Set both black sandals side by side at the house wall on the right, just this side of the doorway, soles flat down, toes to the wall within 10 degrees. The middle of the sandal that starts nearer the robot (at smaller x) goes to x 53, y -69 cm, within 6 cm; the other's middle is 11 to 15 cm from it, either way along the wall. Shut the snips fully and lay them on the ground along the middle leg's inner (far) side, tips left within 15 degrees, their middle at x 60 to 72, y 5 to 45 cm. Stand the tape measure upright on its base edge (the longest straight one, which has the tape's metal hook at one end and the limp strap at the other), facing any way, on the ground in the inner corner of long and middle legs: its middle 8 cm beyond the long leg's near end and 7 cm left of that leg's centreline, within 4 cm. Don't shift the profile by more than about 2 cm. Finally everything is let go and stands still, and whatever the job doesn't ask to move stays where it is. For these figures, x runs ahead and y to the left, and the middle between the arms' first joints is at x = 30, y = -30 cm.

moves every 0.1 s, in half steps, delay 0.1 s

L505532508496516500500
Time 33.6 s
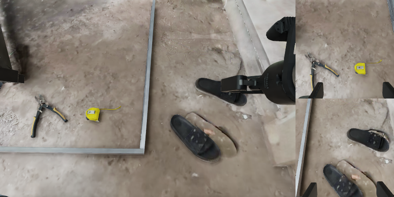C560 R558584307501588547600501495088 L410584315504587548600499493088

L507562515494530502500
L512602525492550503500
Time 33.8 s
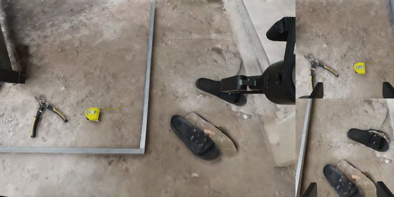C560 R558584307501588547600501495088 L411584315505588548600499492088

L514614529492556503500
L514630531490564501500
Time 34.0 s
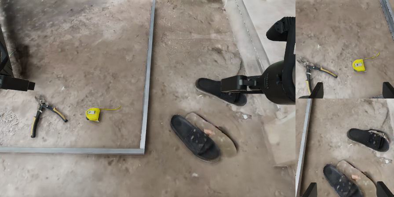C560 R558584307501588547600501495088 L412595318513589544596499473088

L517632533492566501500
L517636533494568498493
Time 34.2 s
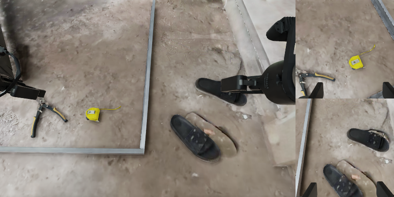C560 R558584307501588547600501495088 L413607321521590538589499454088

L517636533498568498493
L515636533500568496493
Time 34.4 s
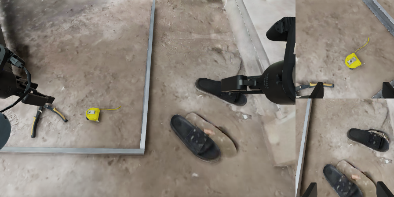C560 R558584307501588547600501495088 L415619324528591531577498436084

L515636533502568494500
L517636533503566490500
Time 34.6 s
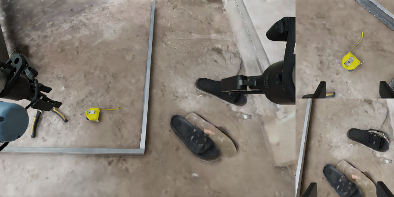C560 R558584307501588547600501495088 L416631327535590524562497421081

L517636533505566488500
L516632531507564485500
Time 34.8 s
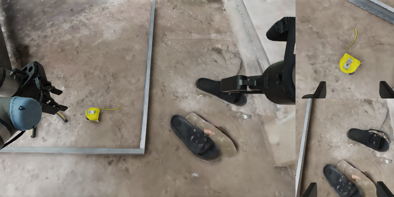C560 R558584307501588547600501495088 L418643330543589517544496410080

L514626531509562485500
L512608527509552487500
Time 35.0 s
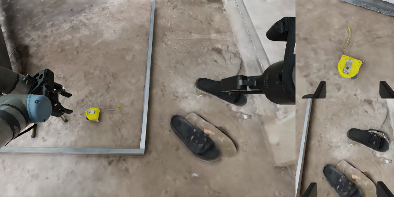C560 R558584307501588547600501495088 L419653332548587511529496404080

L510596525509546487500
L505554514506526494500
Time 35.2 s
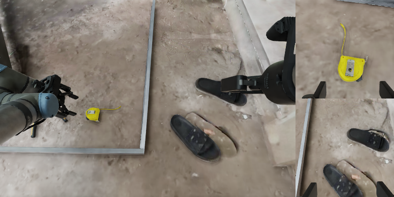C560 R558584307501588547600501495088 L420665335554584503508499400080

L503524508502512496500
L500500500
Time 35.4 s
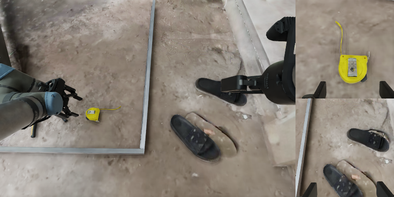C560 R558584307501588547600501495088 L421670336556583500500500400080

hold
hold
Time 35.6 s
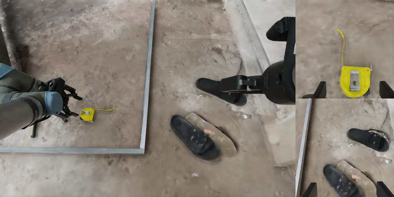C560 R558584307501588547600501495088 L421670336556583500500500400080

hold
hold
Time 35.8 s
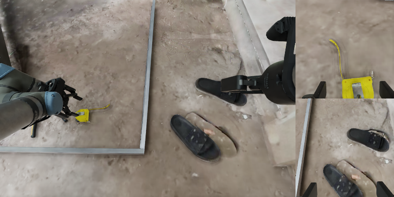C560 R558584307501588547600501495088 L421670336556583500500500400080

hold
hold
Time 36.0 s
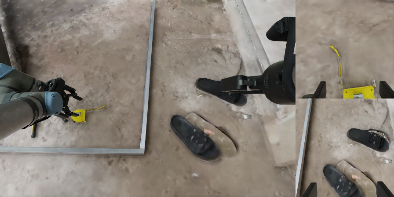C560 R558584307501588547600501495088 L421670336556583500500500400080

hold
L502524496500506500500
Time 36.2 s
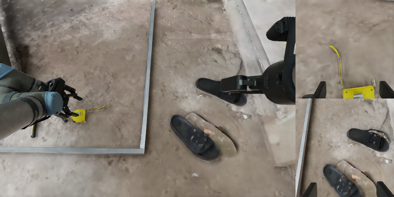C560 R558584307501588547600501495088 L421670336556583500500500400080

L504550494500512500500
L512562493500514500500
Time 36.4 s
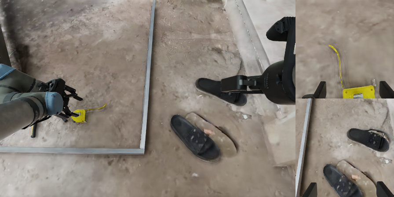C560 R558584307501588547600501495088 L421672336556583499498500400080

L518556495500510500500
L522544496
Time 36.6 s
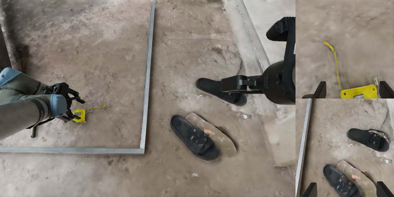C560 R558584307501588547600501495088 L421677335556583497495500400080

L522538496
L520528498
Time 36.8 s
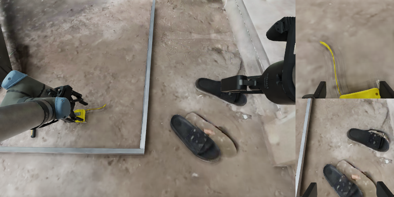C560 R558584307501588547600501495088 L424682335556583496493500400081

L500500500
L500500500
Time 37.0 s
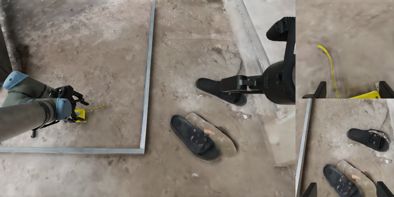C560 R558584307501588547600501495088 L425682335557582496493500400080

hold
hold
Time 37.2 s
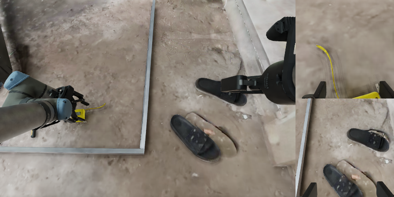C560 R558584307501588547600501495088 L425682335556583496493500400080

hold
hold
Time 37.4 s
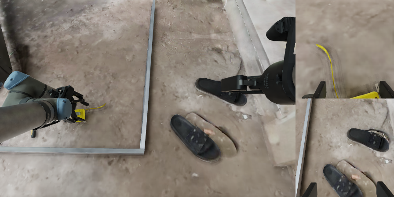C560 R558584307501588547600501495088 L425682335556583495493500400080

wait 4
L494480500500498498500
L490462499500496498500
L470448496502488500500
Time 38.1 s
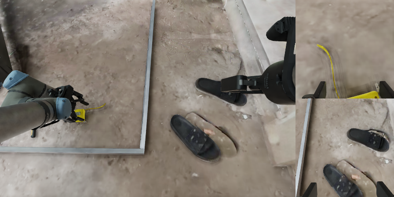C560 R558584307501588547600501495088 L424680335556583496493500400080

L455448491502482502500
L431458485500474502500
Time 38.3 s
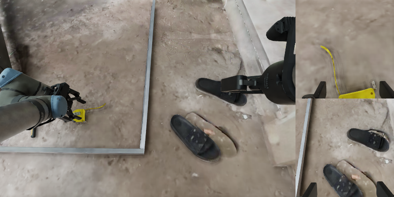C560 R558584307501588547600501495088 L421675335556583499497501400080

L418468482498470500500
L418484482498472500500
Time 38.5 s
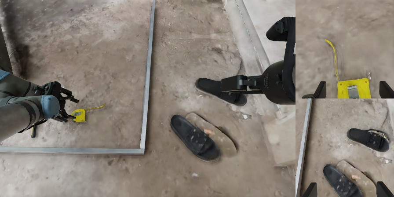C560 R558584307501588547600501495088 L415671333556583503505501400080

L429490485500476500500
L459496491500488500500
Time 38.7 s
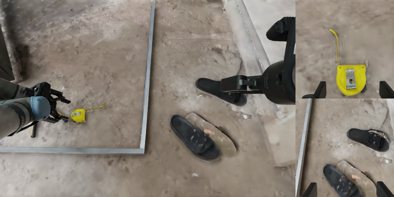C560 R558584307501588547600501495088 L408670332555583508513500401080

L482498495500494500500
hold
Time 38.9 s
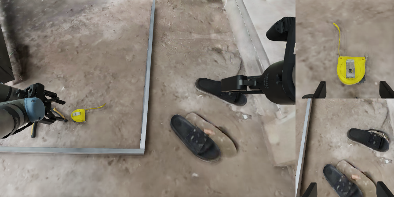C560 R558584307501588547600501495088 L404669331555583510517501402080

hold
hold
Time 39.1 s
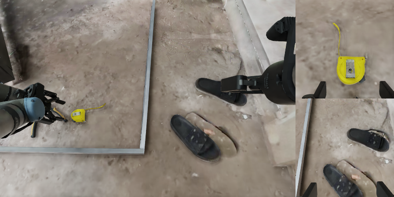C560 R558584307501588547600501495088 L404669331555583510517500402080

hold
L516526503500502500500
L531550508500504500500
L541566509500506500500
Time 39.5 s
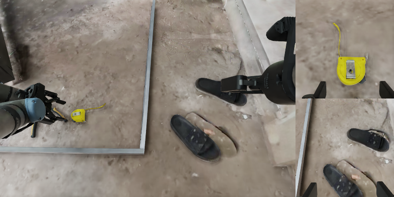C560 R558584307501588547600501495088 L404670331555583510517501402080

L539562507
L532552504
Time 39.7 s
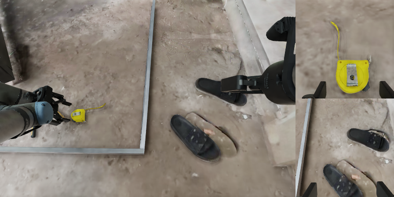C560 R558584307501588547600501495088 L409677332555583509515501401080

L528546502
L520534502
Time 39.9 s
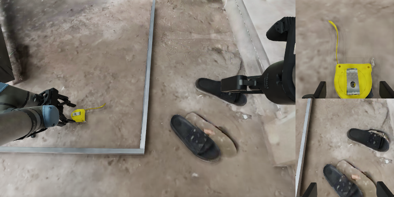C560 R558584307501588547600501495088 L412681333555583509515501401080

L518528501
L508514501498502500494
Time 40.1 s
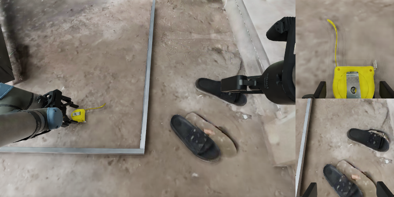C560 R558584307501588547600501495088 L413684333555583509515501401080

L502506500498502500494
L498496500500500500460
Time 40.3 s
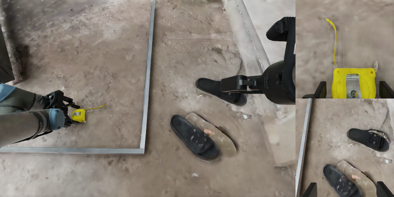C560 R558584307501588547600501495088 L415685333555583508514501401077

L500494498500500500460
L500494500500500500460
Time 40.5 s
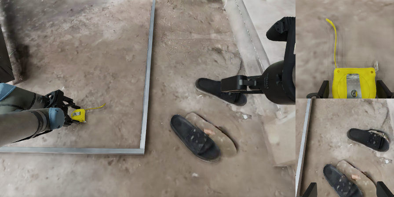C560 R558584307501588547600501495088 L414685333555583508514501401069

L500496500500500500460
L500498502500500500460
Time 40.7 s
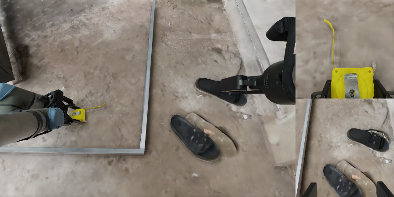C560 R558584307501588547600501495088 L414685333555583508514500401064

L500500500500500500460
hold
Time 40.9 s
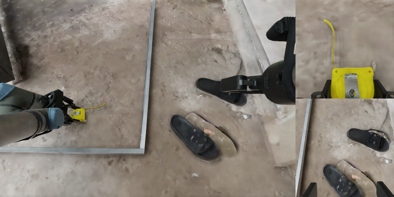C560 R558584307501588547600501495088 L414684333555583508514500401064

hold
hold
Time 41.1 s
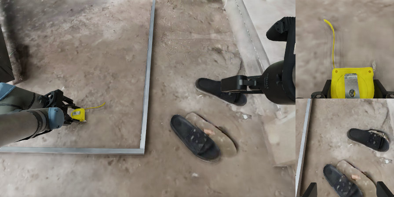C560 R558584307501588547600501495088 L414684333555583508514500401064

L500484500
L500470500
L500446500
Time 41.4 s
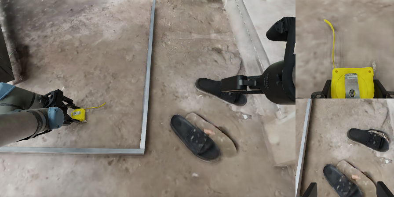C560 R558584307501588547600501495088 L414683333555583508514500401064

L500438500
L500454502
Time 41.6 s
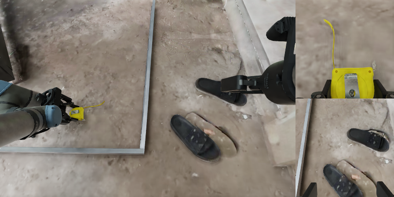C560 R558584307501588547600501495088 L415679333555583508514500401064

L498478502
hold
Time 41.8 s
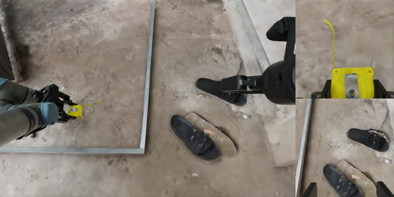C560 R558584307501588547600501495088 L414675333555583508514500401064

hold
hold
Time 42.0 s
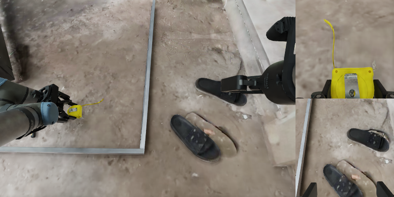C560 R558584307501588547600501495088 L414675333555583508514500401064

hold
L525496490478486502490
L549492480456472503490
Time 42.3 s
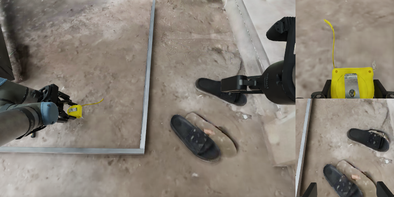C560 R558584307501588547600501495088 L415674333555583507515499401064

L578488470432458507490
L584488468427452512490
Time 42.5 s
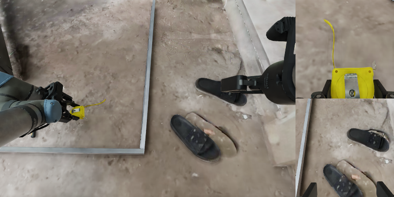C560 R558584307501588547600501495088 L418674331554584502521489403064

L591490463419448518490
L593492463419446522490
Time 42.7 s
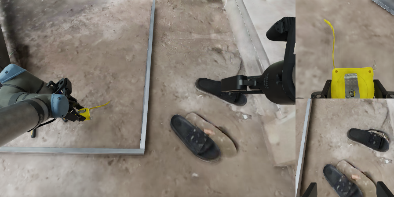C560 R558584307501588547600501495088 L427673328551585487540463416064

L595496463418448528490
L597498460420448532490
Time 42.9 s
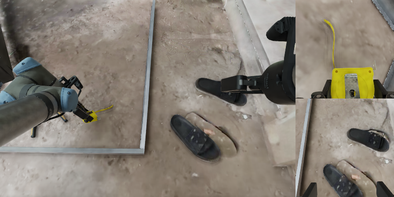C560 R558584307501588547600501495088 L434672325549584477552451430064

L597500460421450540490
L595500461423450544490
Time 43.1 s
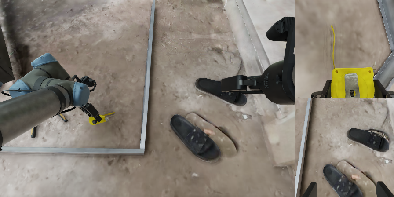C560 R558584307501588547600501495088 L442672322546581464567442453064

L595504463426454552490
L595504461426456556490
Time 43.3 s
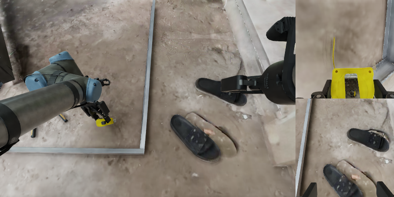C560 R558584307501588547600501495088 L451671318542577451580444479064

L593510463432462561490
L589514463436464561490
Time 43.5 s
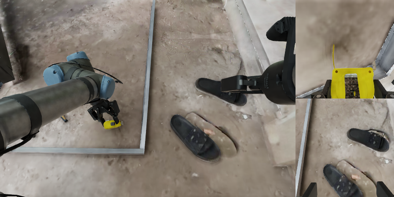C560 R558584307501588547600501495088 L459672315537571440590456503064

L572526470450474550490
L556530476459480539490
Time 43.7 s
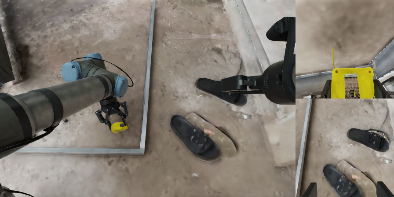C560 R558584307501588547600501495088 L469673311530563428595481523064

L531536488478490522490
L517534493489494513490
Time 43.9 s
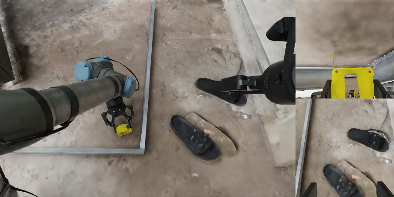C560 R558584307501588547600501495088 L474676309527557423595495530064

L504524498
L502512498
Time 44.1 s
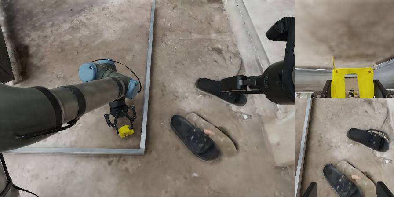C560 R558584307501588547600501495088 L475678309527556422595498532064

hold
hold
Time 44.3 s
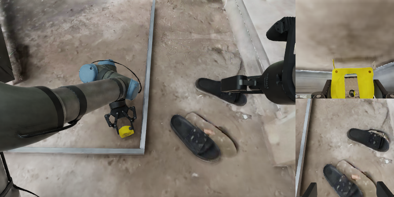C560 R558584307501588547600501495088 L475679309527556422595499532064

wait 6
L500500500500500500517
L500500500500500500517
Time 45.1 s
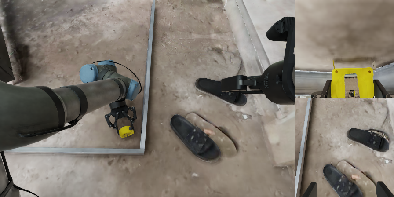C560 R558584307501588547600501495088 L475679309527556422595499532064

L500500500500500500517
L500500500500500500511
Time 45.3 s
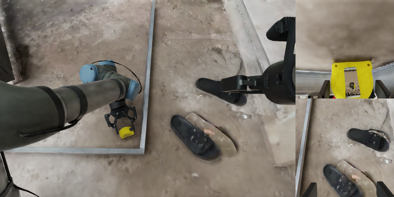C560 R558584307501588547600501495088 L475679309527556422595499532076

hold
hold
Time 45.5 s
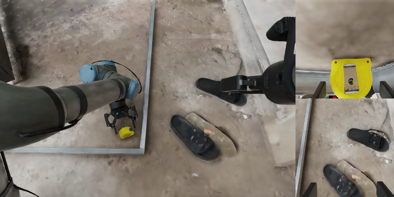C560 R558584307501588547600501495088 L475679309527556422595499532081

hold
L491466513
L484432525
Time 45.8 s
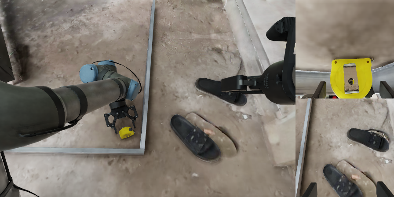C560 R558584307501588547600501495088 L475679309527556421595499532081

L457418537508500503500
L437430539515498507500
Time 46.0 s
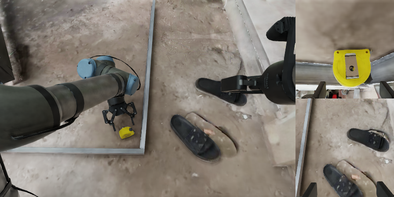C560 R558584307501588547600501495088 L473673311527556422595499532081

L401456540523496512500
L383474539527496514500
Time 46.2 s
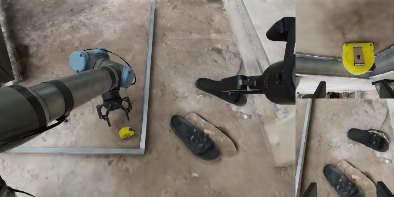C560 R558584307501588547600501495088 L467667315526561425595500532081

L362494535533496516500
L358500533535494515500
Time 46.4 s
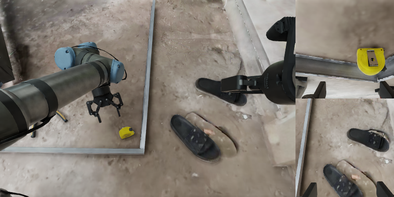C560 R558584307501588547600501495088 L456665318524568431594502534081

L354502533537494517500
L354502535537494517500
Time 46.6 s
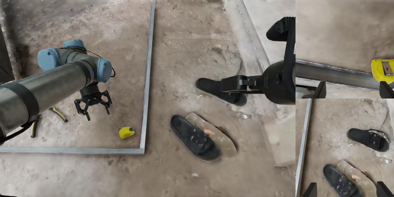C560 R558584307501588547600501495088 L443666321521576439593502536081

L354502533537494517507
L352502533535492515507
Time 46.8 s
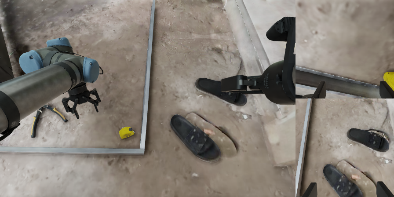C560 R558584307501588547600501495088 L433666324518582446593503537081

L354502533535492515506
L352502535535494515500
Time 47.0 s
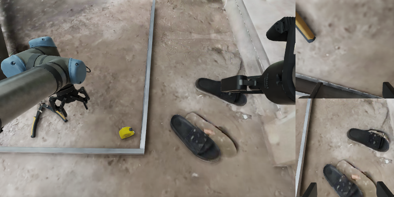C560 R558584307501588547600501495088 L417666328515590459591503540088

L354502533537494515500
L354500533537494513500
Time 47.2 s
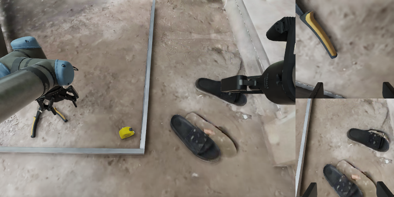C560 R558584307501588547600501495088 L404667331511595470591503542088

L358500531535492513500
L362500531535494513500
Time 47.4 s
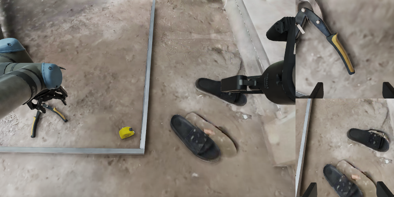C560 R558584307501588547600501495088 L394667333508597478590502544088

L380502527531494512500
L396500524527496510500
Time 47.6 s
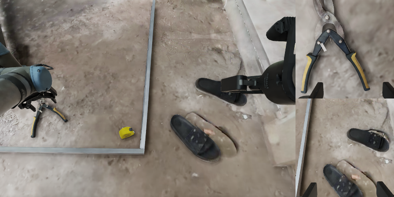C560 R558584307501588547600501495088 L379667337504600492588501547088

L439500513514496505500
L472502504506498502500
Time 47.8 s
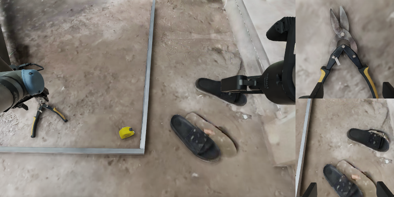C560 R558584307501588547600501495088 L370667339501600500588499548088

hold
hold
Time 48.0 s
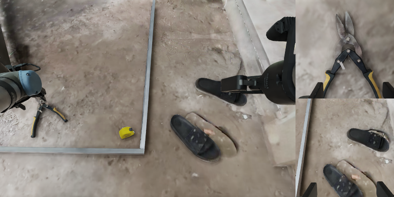C560 R558584307501588547600501495088 L369667339501600501588499548088

hold
hold
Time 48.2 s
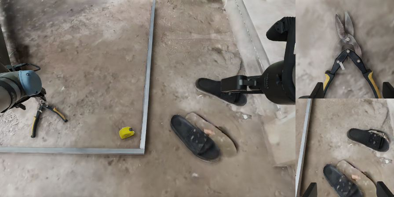C560 R558584307501588547600501495088 L369667339501600501588499548088

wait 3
L496530504
L493560509500498500500
L491584511
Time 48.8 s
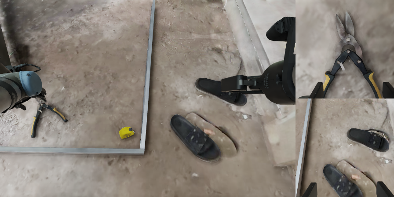C560 R558584307501588547600501495088 L368670340501600501587499548088

L491582511500496500500
L495570508
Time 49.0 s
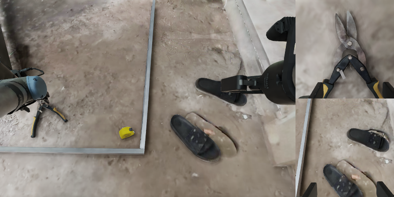C560 R558584307501588547600501495088 L367678341501600501587499549088

L496562504
L500544502
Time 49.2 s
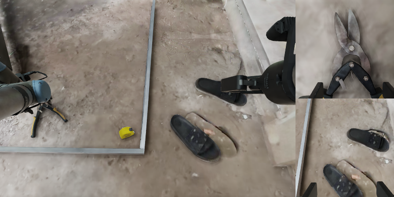C560 R558584307501588547600501495088 L367683341501600501587499550088

L500536500
L500514500
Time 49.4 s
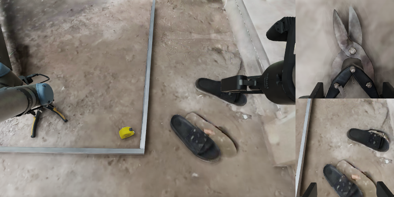C560 R558584307501588547600501495088 L367688342501600501587499550088

L500504500
L500492500500500500492
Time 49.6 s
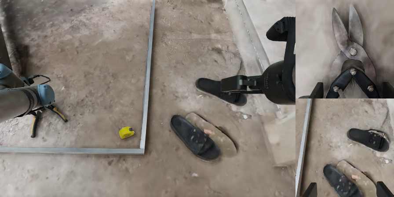C560 R558584307501588547600501495088 L367689342501600501587499550088

L500488502500500500492
L500486502500500500483
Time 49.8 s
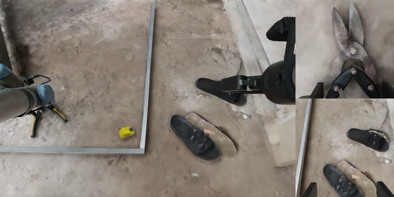C560 R558584307501588547600501495088 L367689341501600501587499550083

L500486502500500500491
L500488502500500502480
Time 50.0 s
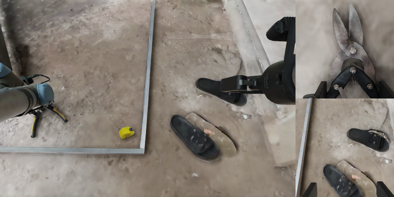C560 R558584307501588547600501495088 L367688341501600501587499550075

L500488502500500502488
L500490502500500500460
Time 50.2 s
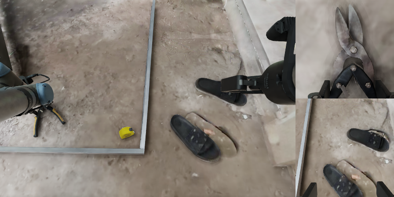C560 R558584307501588547600501495088 L367687341501600500587499550065

L500490502500500500460
L500492502500500500460
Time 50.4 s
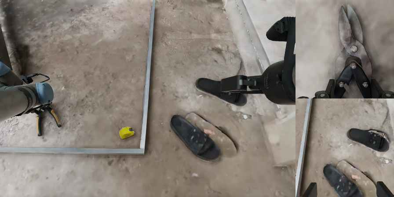C560 R558584307501588547600501495088 L367687341500600500587499550057

L500494502502500500460
L500496502502500500460
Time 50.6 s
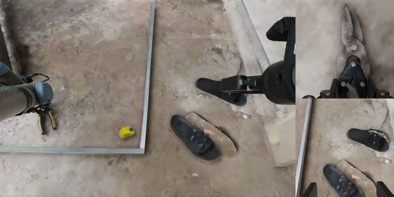C560 R558584307501588547600501495088 L367687341501600500587500550046

L500496504502500500460
L500496502
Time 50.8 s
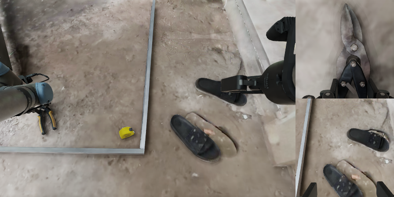C560 R558584307501588547600501495088 L367687341501600501587499550046

L500496502
hold
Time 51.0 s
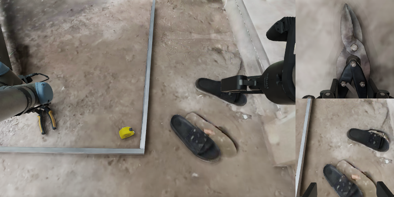C560 R558584307501588547600501495088 L367686342501600501587499550046

hold
hold
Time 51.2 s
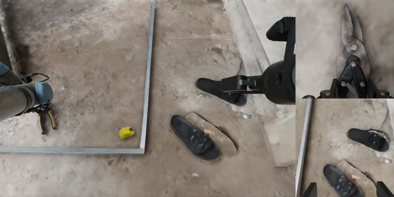C560 R558584307501588547600501495088 L367686342501600501587499550046

L500484500
L500468500
L500448500
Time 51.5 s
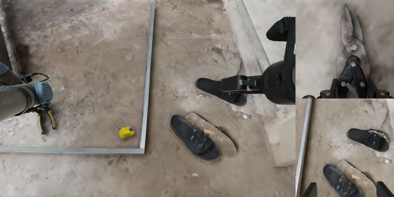C560 R558584307501588547600501495088 L367685341501600501587499550046

L500438500
L500456500
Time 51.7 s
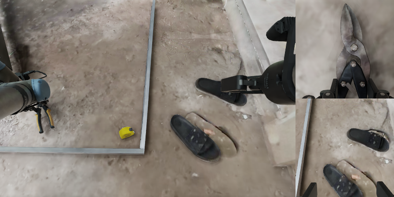C560 R558584307501588547600501495088 L367682341501600501587499550046

L500480502
hold
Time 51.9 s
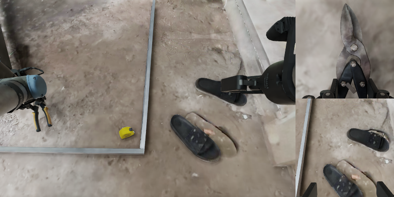C560 R558584307501588547600501495088 L367676341501600501587499550046

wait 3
L500496472500472500490
L500488446500446500490
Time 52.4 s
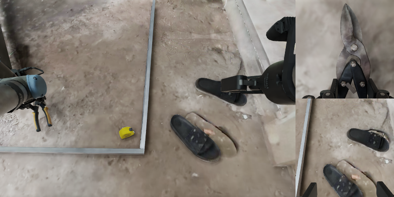C560 R558584307501588547600501495088 L367676341501600501586499551046

L499486414500416500490
L499490406500408498490
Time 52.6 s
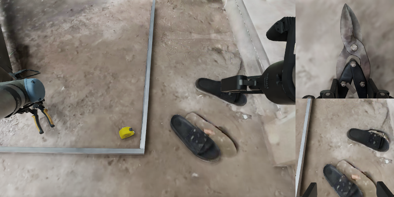C560 R558584307501588547600501495088 L367675336500600501574499567046

L500508400500402498490
L501520404500406498490
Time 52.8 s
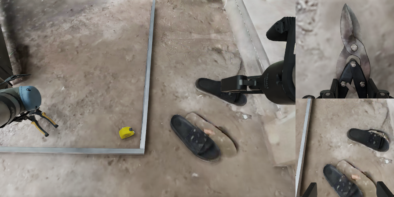C560 R558584307501588547600501495088 L367674329500600501558499581046

L500538422500424500490
L499544438500440500490
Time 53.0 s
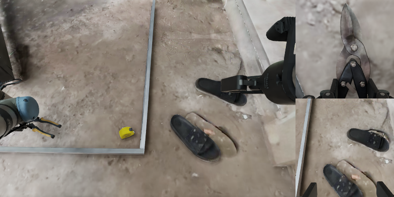C560 R558584307501588547600501495088 L367677319501600501525499597046

L500544468500468500490
L499540482500484500490
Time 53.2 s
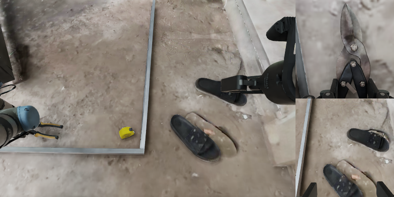C560 R558584307501588547600501495088 L367681314500600501508499600046

L500524496
L500512496
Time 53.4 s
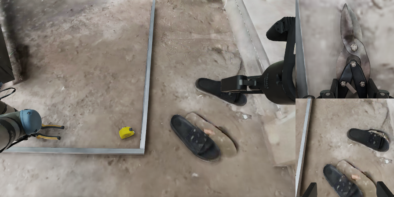C560 R558584307501588547600501495088 L367683313500600501505499600046

hold
hold
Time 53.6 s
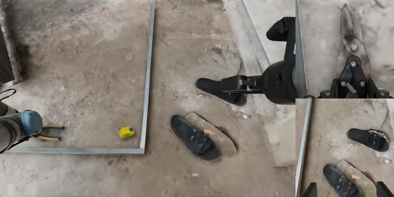C560 R558584307501588547600501495088 L367685313500600501504499600046

L500500498498500500517
L500498498498500500517
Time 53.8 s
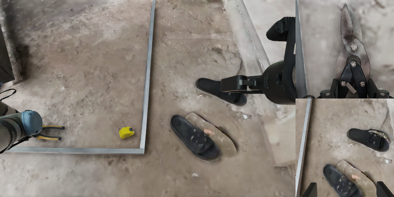C560 R558584307501588547600501495088 L367685313500600501504499600046

L500494500500500500517
L500490500500500500511
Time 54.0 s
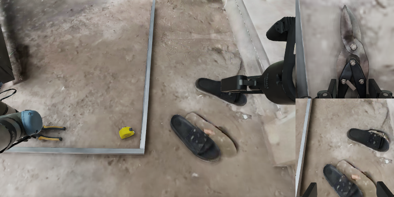C560 R558584307501588547600501495088 L367685312500600501504499600052

L500468500
L500448498
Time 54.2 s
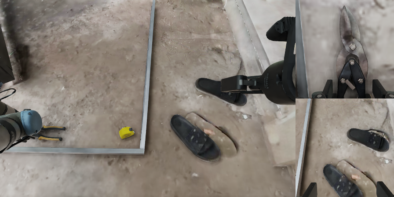C560 R558584307501588547600501495088 L367684312500600501504499600063

L500410502
L498388500
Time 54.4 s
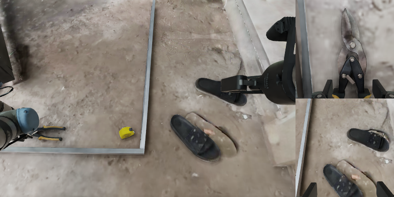C560 R558584307501588547600501495088 L367678312500600500504500600063

L498376500
L498382498
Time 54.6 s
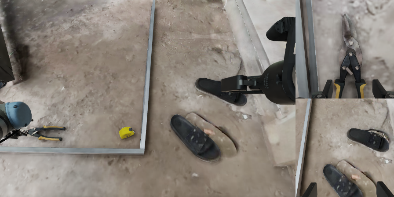C560 R558584307501588547600501495088 L367668312500600500504500600063

L500426500
L500466500
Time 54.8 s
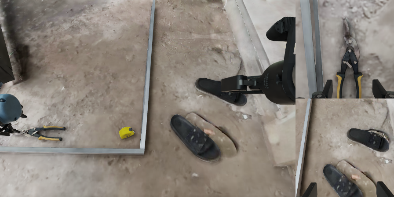C560 R558584307501588547600501495088 L367660312500600500504500600063

hold
hold
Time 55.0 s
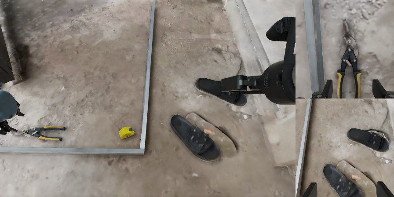C560 R558584307501588547600501495088 L367656312500600501504499600063

R498536498492508505500
R494574494487518509500
R491620493477528514500
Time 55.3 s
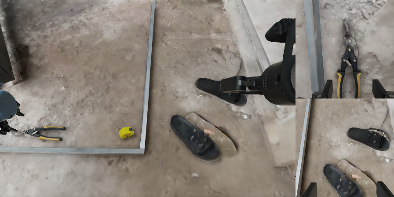C560 R558587306501589545600503492088 L367656312500600501504499600063

R489634491475532514500
R489648491471536514500
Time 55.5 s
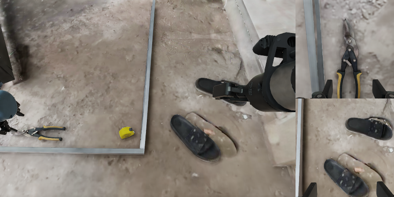C560 R557598306501592539598506483088 L367656312500600501504499600063

R487652489471538512500
R487656489469540510500
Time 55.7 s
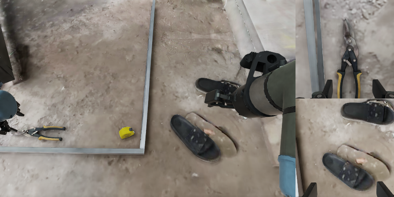C560 R556611305501595530595508471088 L367656312500600500504499600063

R487656489471540510500
R489652489471540508500
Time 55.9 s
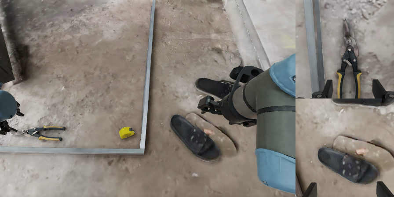C560 R555625304501598521591508459088 L367656312500600500504499600063

R489646489472538506500
R489630491474534504500
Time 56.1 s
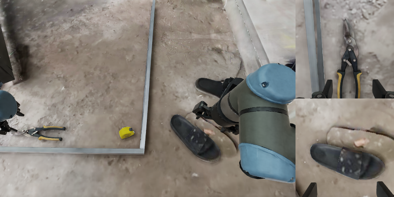C560 R554639303500599512585506447088 L367656312500600500504499600063

R491614491478530502500
R496566494486518501500
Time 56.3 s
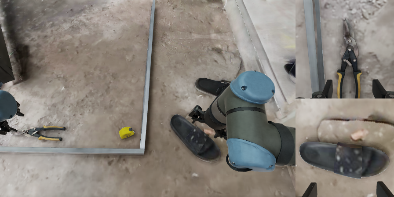C560 R553650302500600504578503438088 L367656312500600500504499600063

R498530496494508500500
hold
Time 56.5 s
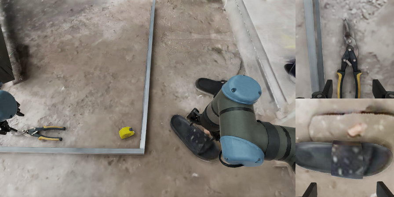C560 R552656301500600500575500434088 L367656312500600500504499600063

hold
hold
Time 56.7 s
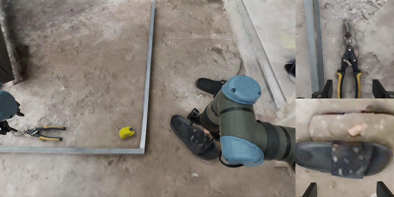C560 R552656301500600500575500434088 L367656312500600500504499600063

hold
R506528504
R513556507
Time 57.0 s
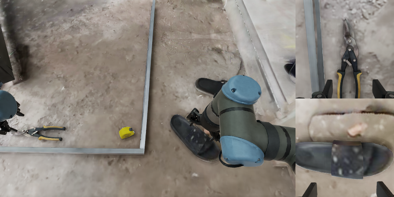C560 R552657302500600500575500433088 L367656312500600500504499600063

R517578507
R517576507
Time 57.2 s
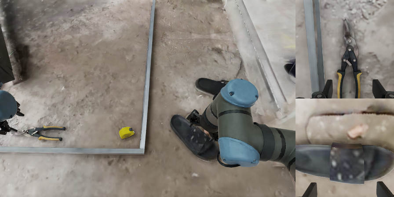C560 R554662302500600501575500433088 L367656312500600500504499600063

R512570503
R508566503
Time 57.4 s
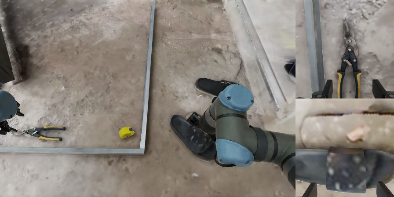C560 R555669303500600501575500433088 L367656312500600500504499600063

R502556500
R502550500
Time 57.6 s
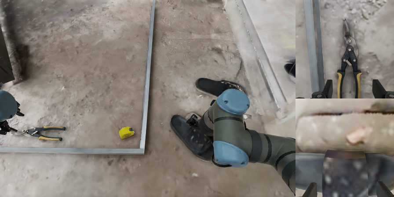C560 R556674303500600501575500433088 L367656312500600500504499600063

R500538498
R500532500
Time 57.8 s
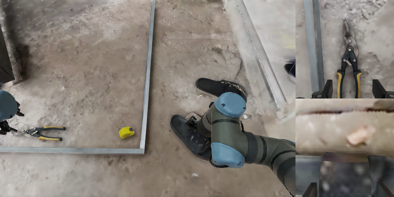C560 R556678303500600501575500433088 L367656312500600500504499600063

R500516500
R500504500
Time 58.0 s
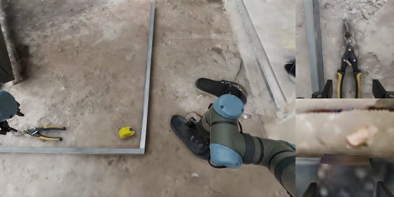C560 R556680303500600501575500433088 L367656312500600500504499600063

R500494498500502500460
R500490500500502500460
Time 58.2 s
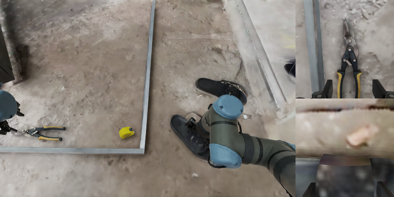C560 R556681303500600500575500433088 L367656312500600500504499600063

R500492502500500500460
R500494502500500500460
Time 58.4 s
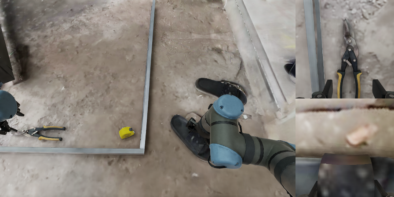C560 R556681303500600500574500433075 L367656312500600500504499600063

R500498502500500500460
R500498500500500500460
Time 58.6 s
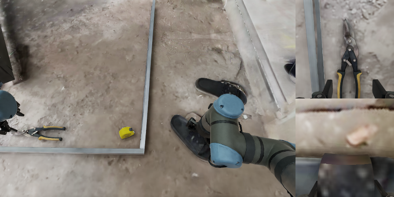C560 R556680303500600500574500433075 L367656312500600500504499600063

hold
hold
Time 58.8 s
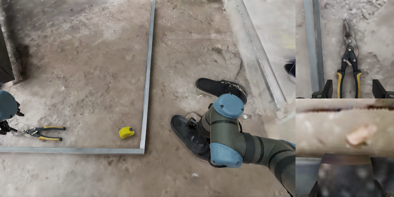C560 R556680303500600500574500433075 L367656312500600500504499600063

hold
R500482502
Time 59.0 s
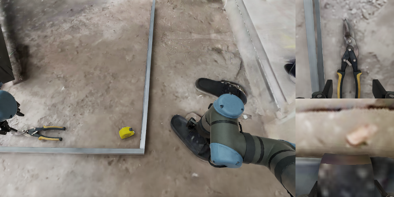C560 R556680303500600500574500433075 L367656312500600500504499600063

R500468502
R500446502
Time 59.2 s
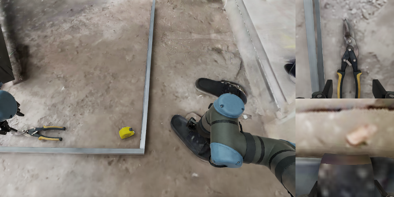C560 R556679303500600500574500433075 L367656312500600500504499600063

R500440500
R500456500
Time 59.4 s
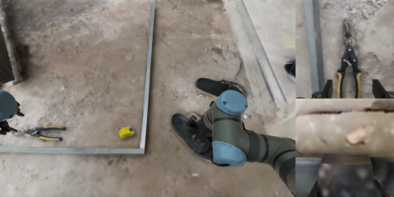C560 R556674303500600500574500433075 L367656312500600500504499600063

R500480500
hold
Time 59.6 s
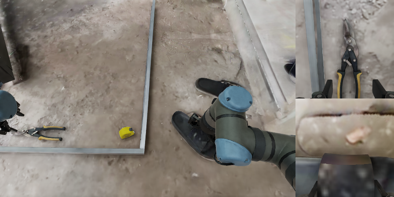C560 R556670303500600500574500433075 L367656312500600500504499600063

hold
R528494476500486500490
R557488454500470500490
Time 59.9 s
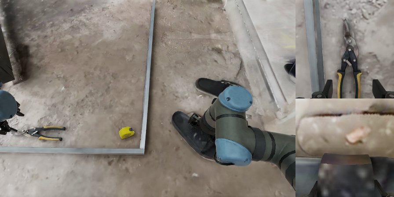C560 R556670303500600500575500434075 L367656312500600500504499600063

R591486427500454500490
R600490420500448500490
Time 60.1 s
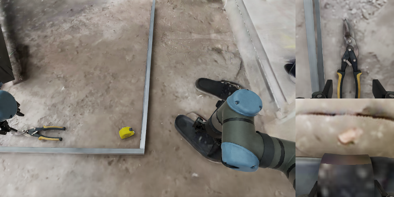C560 R562669298500600500582500442075 L367656312500600500504499600063

R609498409500442500490
R609502407500440500490
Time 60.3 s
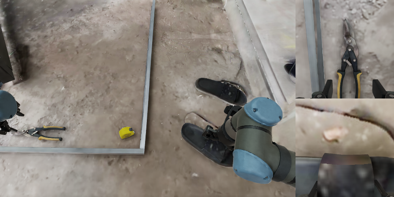C560 R571668291500600500590500456075 L367656312500600500504499600063

R607516410500442500490
R602528416500446500490
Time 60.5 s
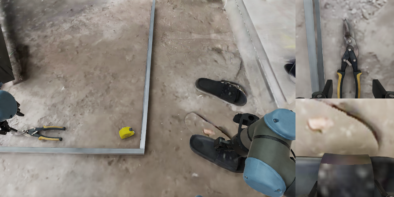C560 R581668282500600500597500474075 L367656312500600500504499600063

R579542434500458500490
R562546449500468500490
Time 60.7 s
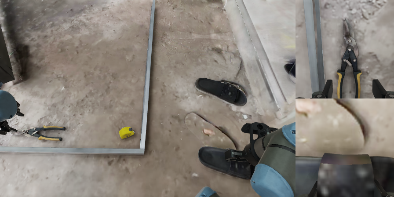C560 R590671275500600500600500490075 L367656312500600500504499600063

R532546471500482500490
R517542485500490500490
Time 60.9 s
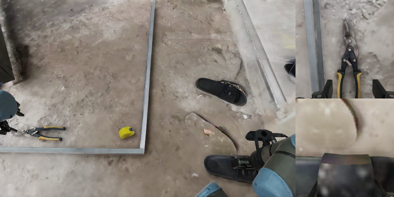C560 R595675271500600500600500499075 L367656312500600500504499600063

R502526496
R500512498
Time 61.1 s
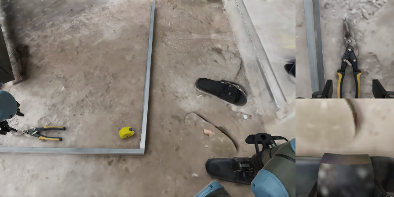C560 R597678270500600500600500502075 L367656312500600500504499600063

hold
R498504498
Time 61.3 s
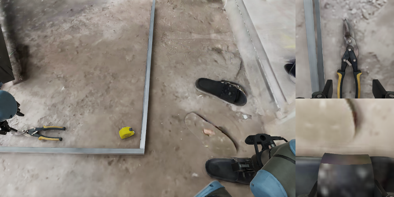C560 R597679270500600501600500502075 L367656312500600500504499600063

hold
hold
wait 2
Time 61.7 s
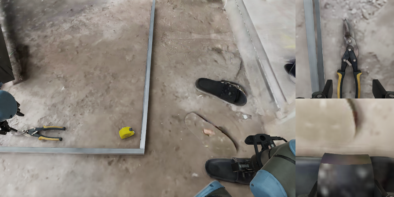C560 R597679270500600500600500502075 L367656312500600500504499600063

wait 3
R500498500500500500514
R500498500500500500512
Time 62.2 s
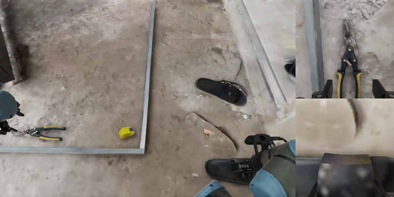C560 R597679270500600500600500502075 L367656312500600500504499600063

R500498500500500500512
R502498502500500500510
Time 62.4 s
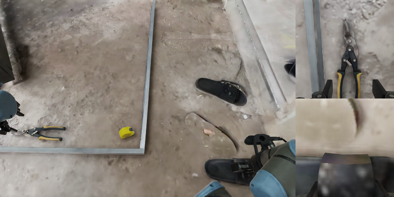C560 R596679270500600500600500502083 L367656312500600500504499600063

hold
hold
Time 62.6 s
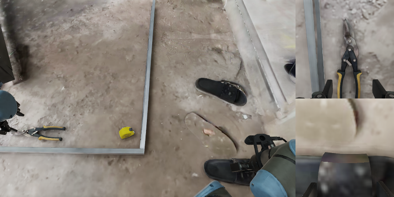C560 R597679270500600500600500502087 L367656312500600500504499600063

hold
hold
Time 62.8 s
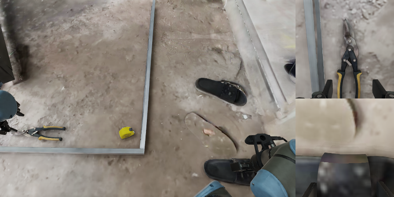C560 R597679270500600500600500502087 L367656312500600500504499600063

R498466502
R498432504
R502410528504504498500
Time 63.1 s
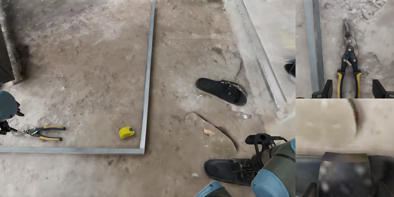C560 R596678270499600500600501502087 L367656312500600500504499600063

R504422548506508496500
R503444586510514495500
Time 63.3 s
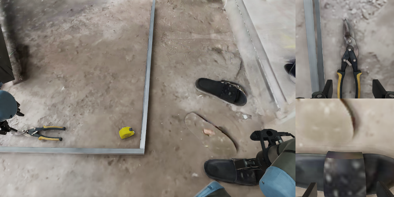C560 R597668272500600501600500501087 L367656312500600500504499600063

R502462606512516497500
R502480628514518497500
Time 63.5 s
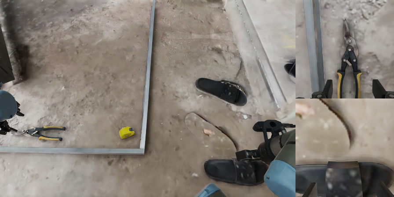C560 R597664277502600503600499498087 L367656312500600500504499600063

R502486634516518495500
R501492640516520495500
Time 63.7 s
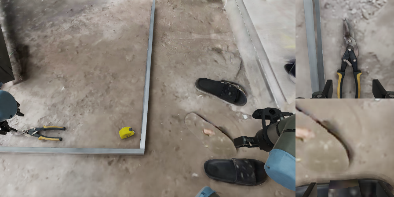C560 R597661292503600508600498491087 L367656312500600500504499600063

R503492640516520497500
R503492640516520497500
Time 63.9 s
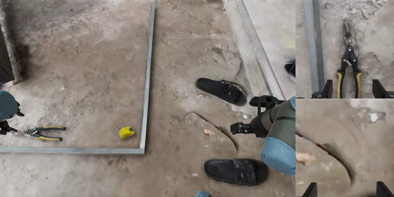C560 R598660304506599513599496484087 L367656312500600500504499600063

R503492640516520497500
R501492640516520497500
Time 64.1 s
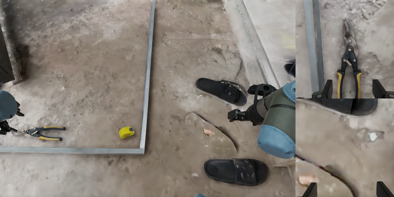C560 R598660317507598517597497478087 L367656312500600500504499600063

R503492640516520499500
R502492634516518499500
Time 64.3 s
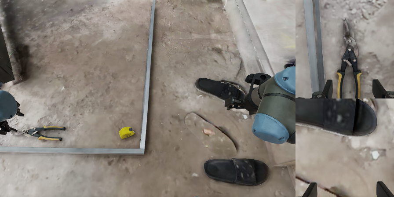C560 R598659326509597521596497473087 L367656312500600500504499600063

R502492630516518499500
R503494612514514499500
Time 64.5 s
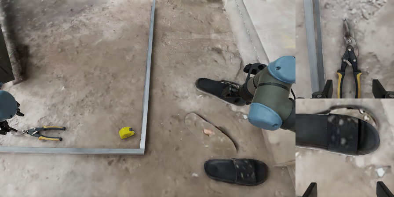C560 R598658339511596525594498467087 L367656312500600500504499600063

R502494600512514499500
R500498556506508500500
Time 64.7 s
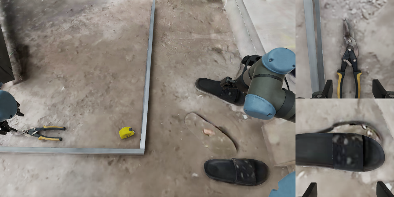C560 R599657352513595530592500461087 L367656312500600500504499600063

R498498526
R500500500
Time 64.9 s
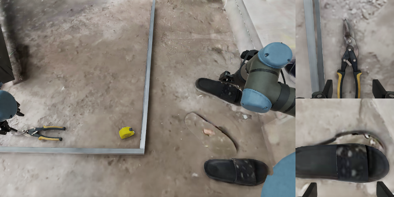C560 R599657357514594531591500459087 L367656312500600500504499600063

hold
hold
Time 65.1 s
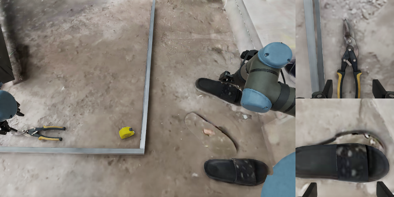C560 R599657357514594531591500459087 L367656312500600500504499600063

hold
R515524511
R530546520
R540564527
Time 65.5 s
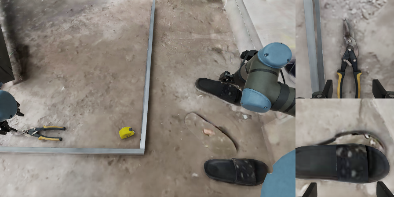C560 R600659358514594531591500459087 L367656312500600500504499600063

R536562525
R526560524
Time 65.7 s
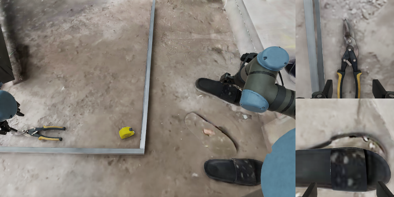C560 R603665360514594531591500459087 L367656312500600501504499600063

R518556521
R511550517
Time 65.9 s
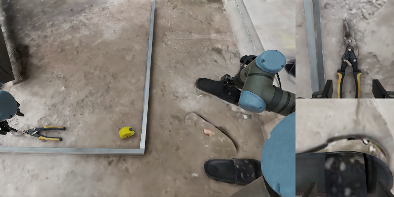C560 R606670363514594531591500459087 L367656312500600501504499600063

R509546515
R507536512
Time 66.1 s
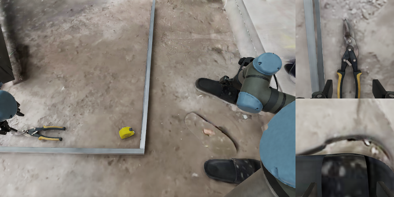C560 R607674364514594531591500459087 L367656312500600501504499600063

R505530510
R502514504500500500495
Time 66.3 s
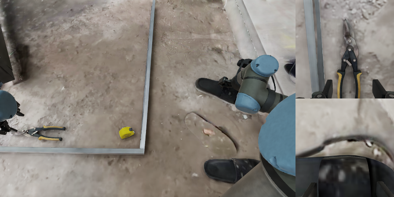C560 R607677365514594531591500459087 L367656312500600501504499600063

R500504502500500500495
R500494500500500500460
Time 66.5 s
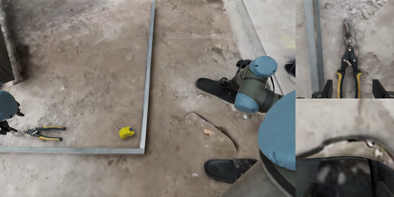C560 R607679365514594531591500459085 L367656312500600501504499600063

R500490500500500500460
R500490500502500500460
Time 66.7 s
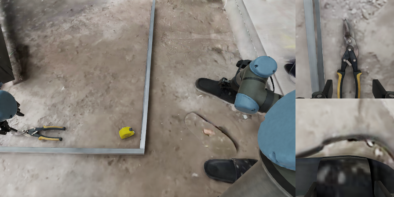C560 R607679365514594531591500459082 L367656312500600501504499600063

R500490500502500500460
R500494500502500500460
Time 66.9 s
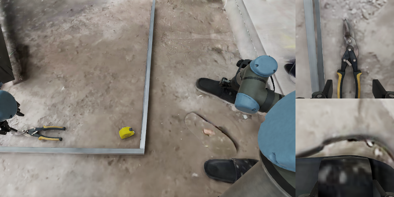C560 R607678365514594531591500459074 L367656312500600501504499600063

R502494502500500500460
R502494502
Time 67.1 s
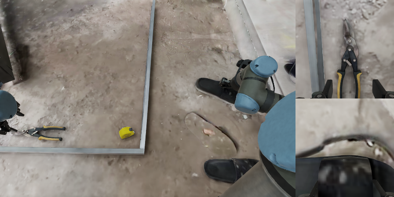C560 R607678365514594531591500459074 L367656312500600501504499600063

R502494502
R500496500
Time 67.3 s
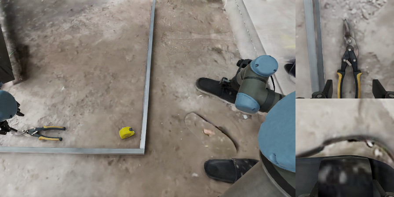C560 R607678365514594531591500459074 L367656312500600501504499600063

hold
hold
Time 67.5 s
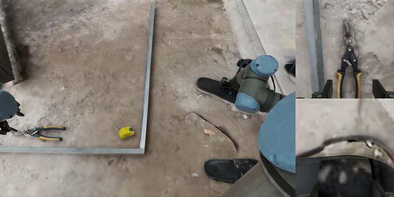C560 R607678365514594531591500459074 L367656312500600501504499600063

hold
R500484500
R500468500
R500446500
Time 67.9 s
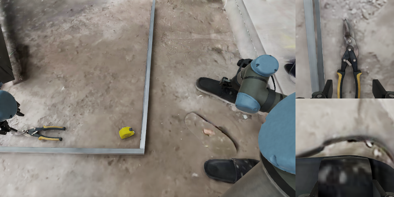C560 R607676365514594531591500459074 L367656312500600501504499600063

R500438502
R500456502
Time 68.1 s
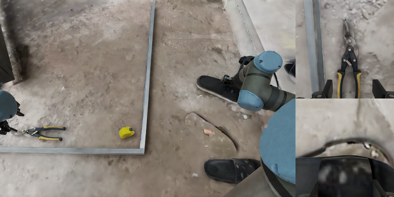C560 R607671365514594531591500459074 L367656312500600501504499600063

R500480502
hold
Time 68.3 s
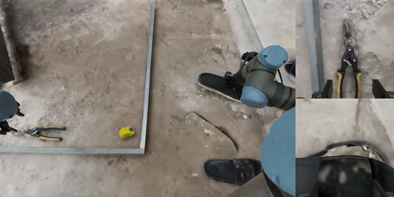C560 R607667365514594531591500459074 L367656312500600501504499600063

hold
R499496466500494500490
R497490430500486500490
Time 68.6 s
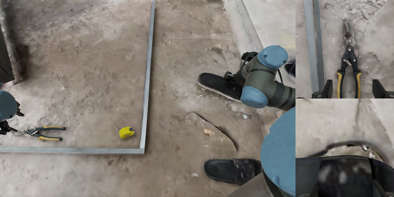C560 R607667365514594531591500459074 L367656312500600501504499600063

R496486390500478500490
R495486378500474500490
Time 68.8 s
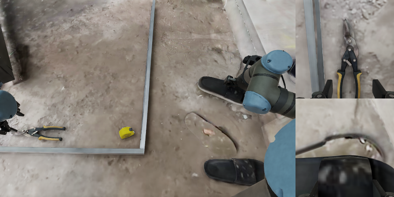C560 R607667358512594531593500464074 L367656312500600501504499600063

R496492366500472500490
R495494362500472500490
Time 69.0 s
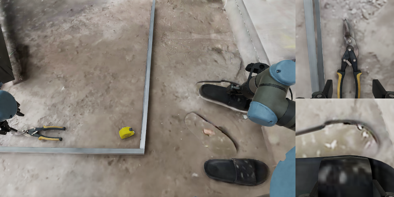C560 R606665346509594532596500472074 L367656312500600501504499600063

R495504360500472500490
R495510362500472500490
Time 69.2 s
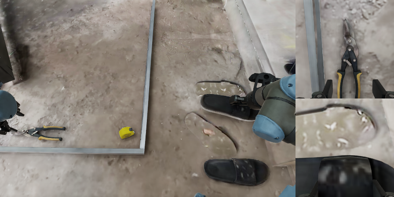C560 R606665334506594533598500480074 L367656312500600501504499600063

R496526372500474500490
R497536380500476500490
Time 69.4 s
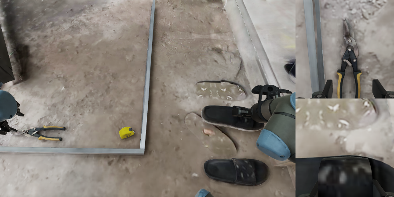C560 R605666321503594533599500489074 L367656312500600501504499600063

R497548406502480500490
R496550426502484500490
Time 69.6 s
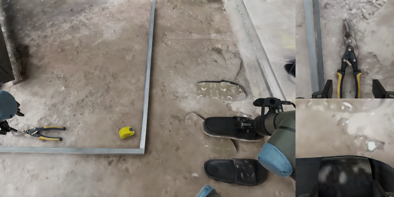C560 R605669313502594534600500495074 L367656312500600501504499600063

R497546462502492500490
R498538480
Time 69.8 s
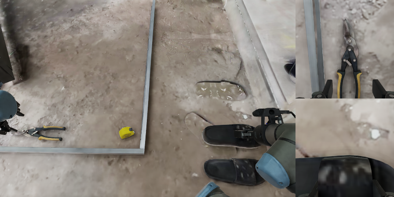C560 R605674305500594534600500501074 L367656312500600501504499600063

R500522498
R500514498
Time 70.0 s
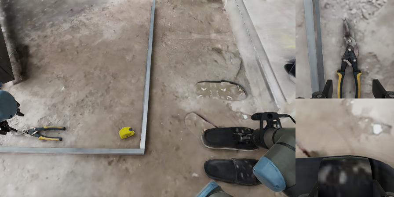C560 R605677304500594535600500502074 L367656312500600501504499600063

R500504500
hold
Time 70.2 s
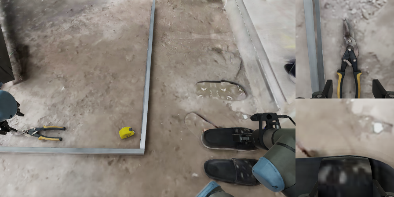C560 R605678304500594535600500501074 L367656312500600501504499600063

hold
hold
R500502498498500500514
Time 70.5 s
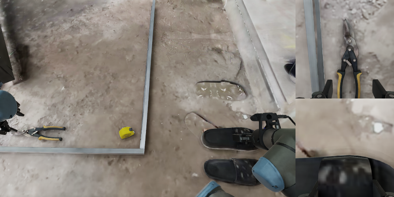C560 R605678304500594535600500502074 L367656312500600501504499600063

R500500498498500500514
R500496498500500500514
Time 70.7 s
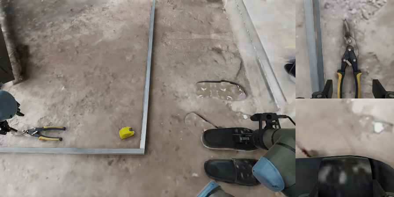C560 R605678304500594534600500502075 L367656312500600501504499600063

R498492500500500500512
R500468496
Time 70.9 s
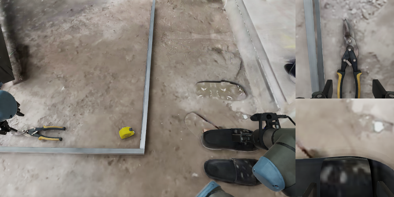C560 R605678304499594534600500502088 L367656312500600501504499600063

R500448494
R501408492
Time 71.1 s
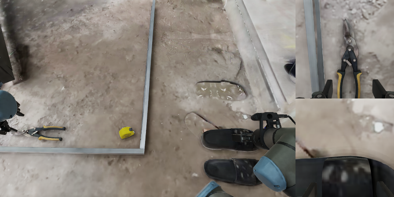C560 R605675303499594534600500502088 L367656312500600501504499600063

R501386492
R504374494
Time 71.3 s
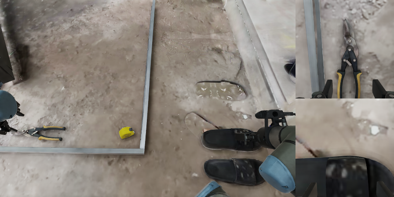C560 R605667302499594534600501502088 L367656312500600501504499600063

R502382498
R500426500
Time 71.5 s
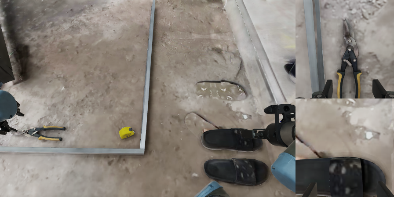C560 R605659302499594534600500502088 L367656312500600501504499600063

R500466500
hold
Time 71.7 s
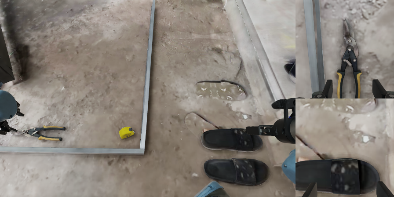C560 R605650302499594534600500501088 L367656312500600501504499600063

hold
hold
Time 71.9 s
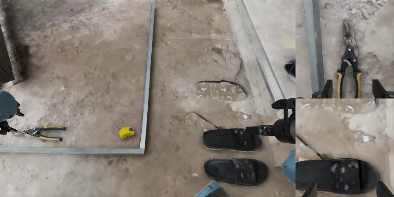C560 R605650302499594534600500501088 L367656312500600501504499600063

hold
hold
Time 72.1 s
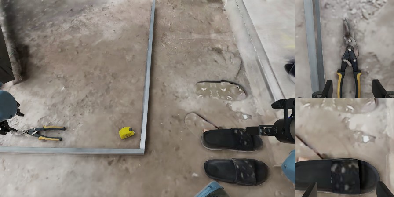C560 R605650302499594534600500501088 L367656312500600501504499600063

hold
hold
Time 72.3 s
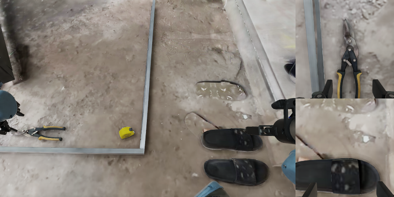C560 R605650302499594534600500502088 L367656312500600501504499600063

hold
hold
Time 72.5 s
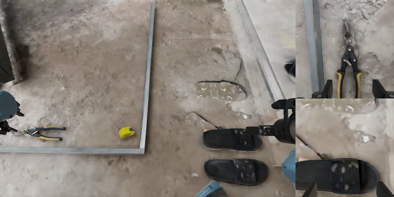C560 R605650302499594534600500502088 L367656312500600501504499600063

hold
hold
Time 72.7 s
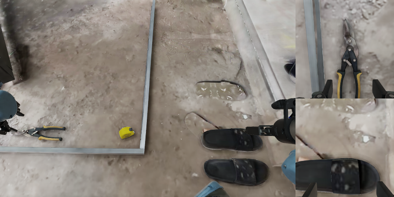C560 R605650302500594534600500502088 L367656312500600501504499600063

hold
hold
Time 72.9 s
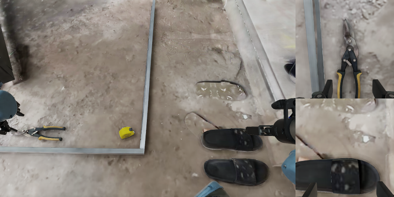C560 R605650302500594534600500502088 L367656312500600501504499600063

done
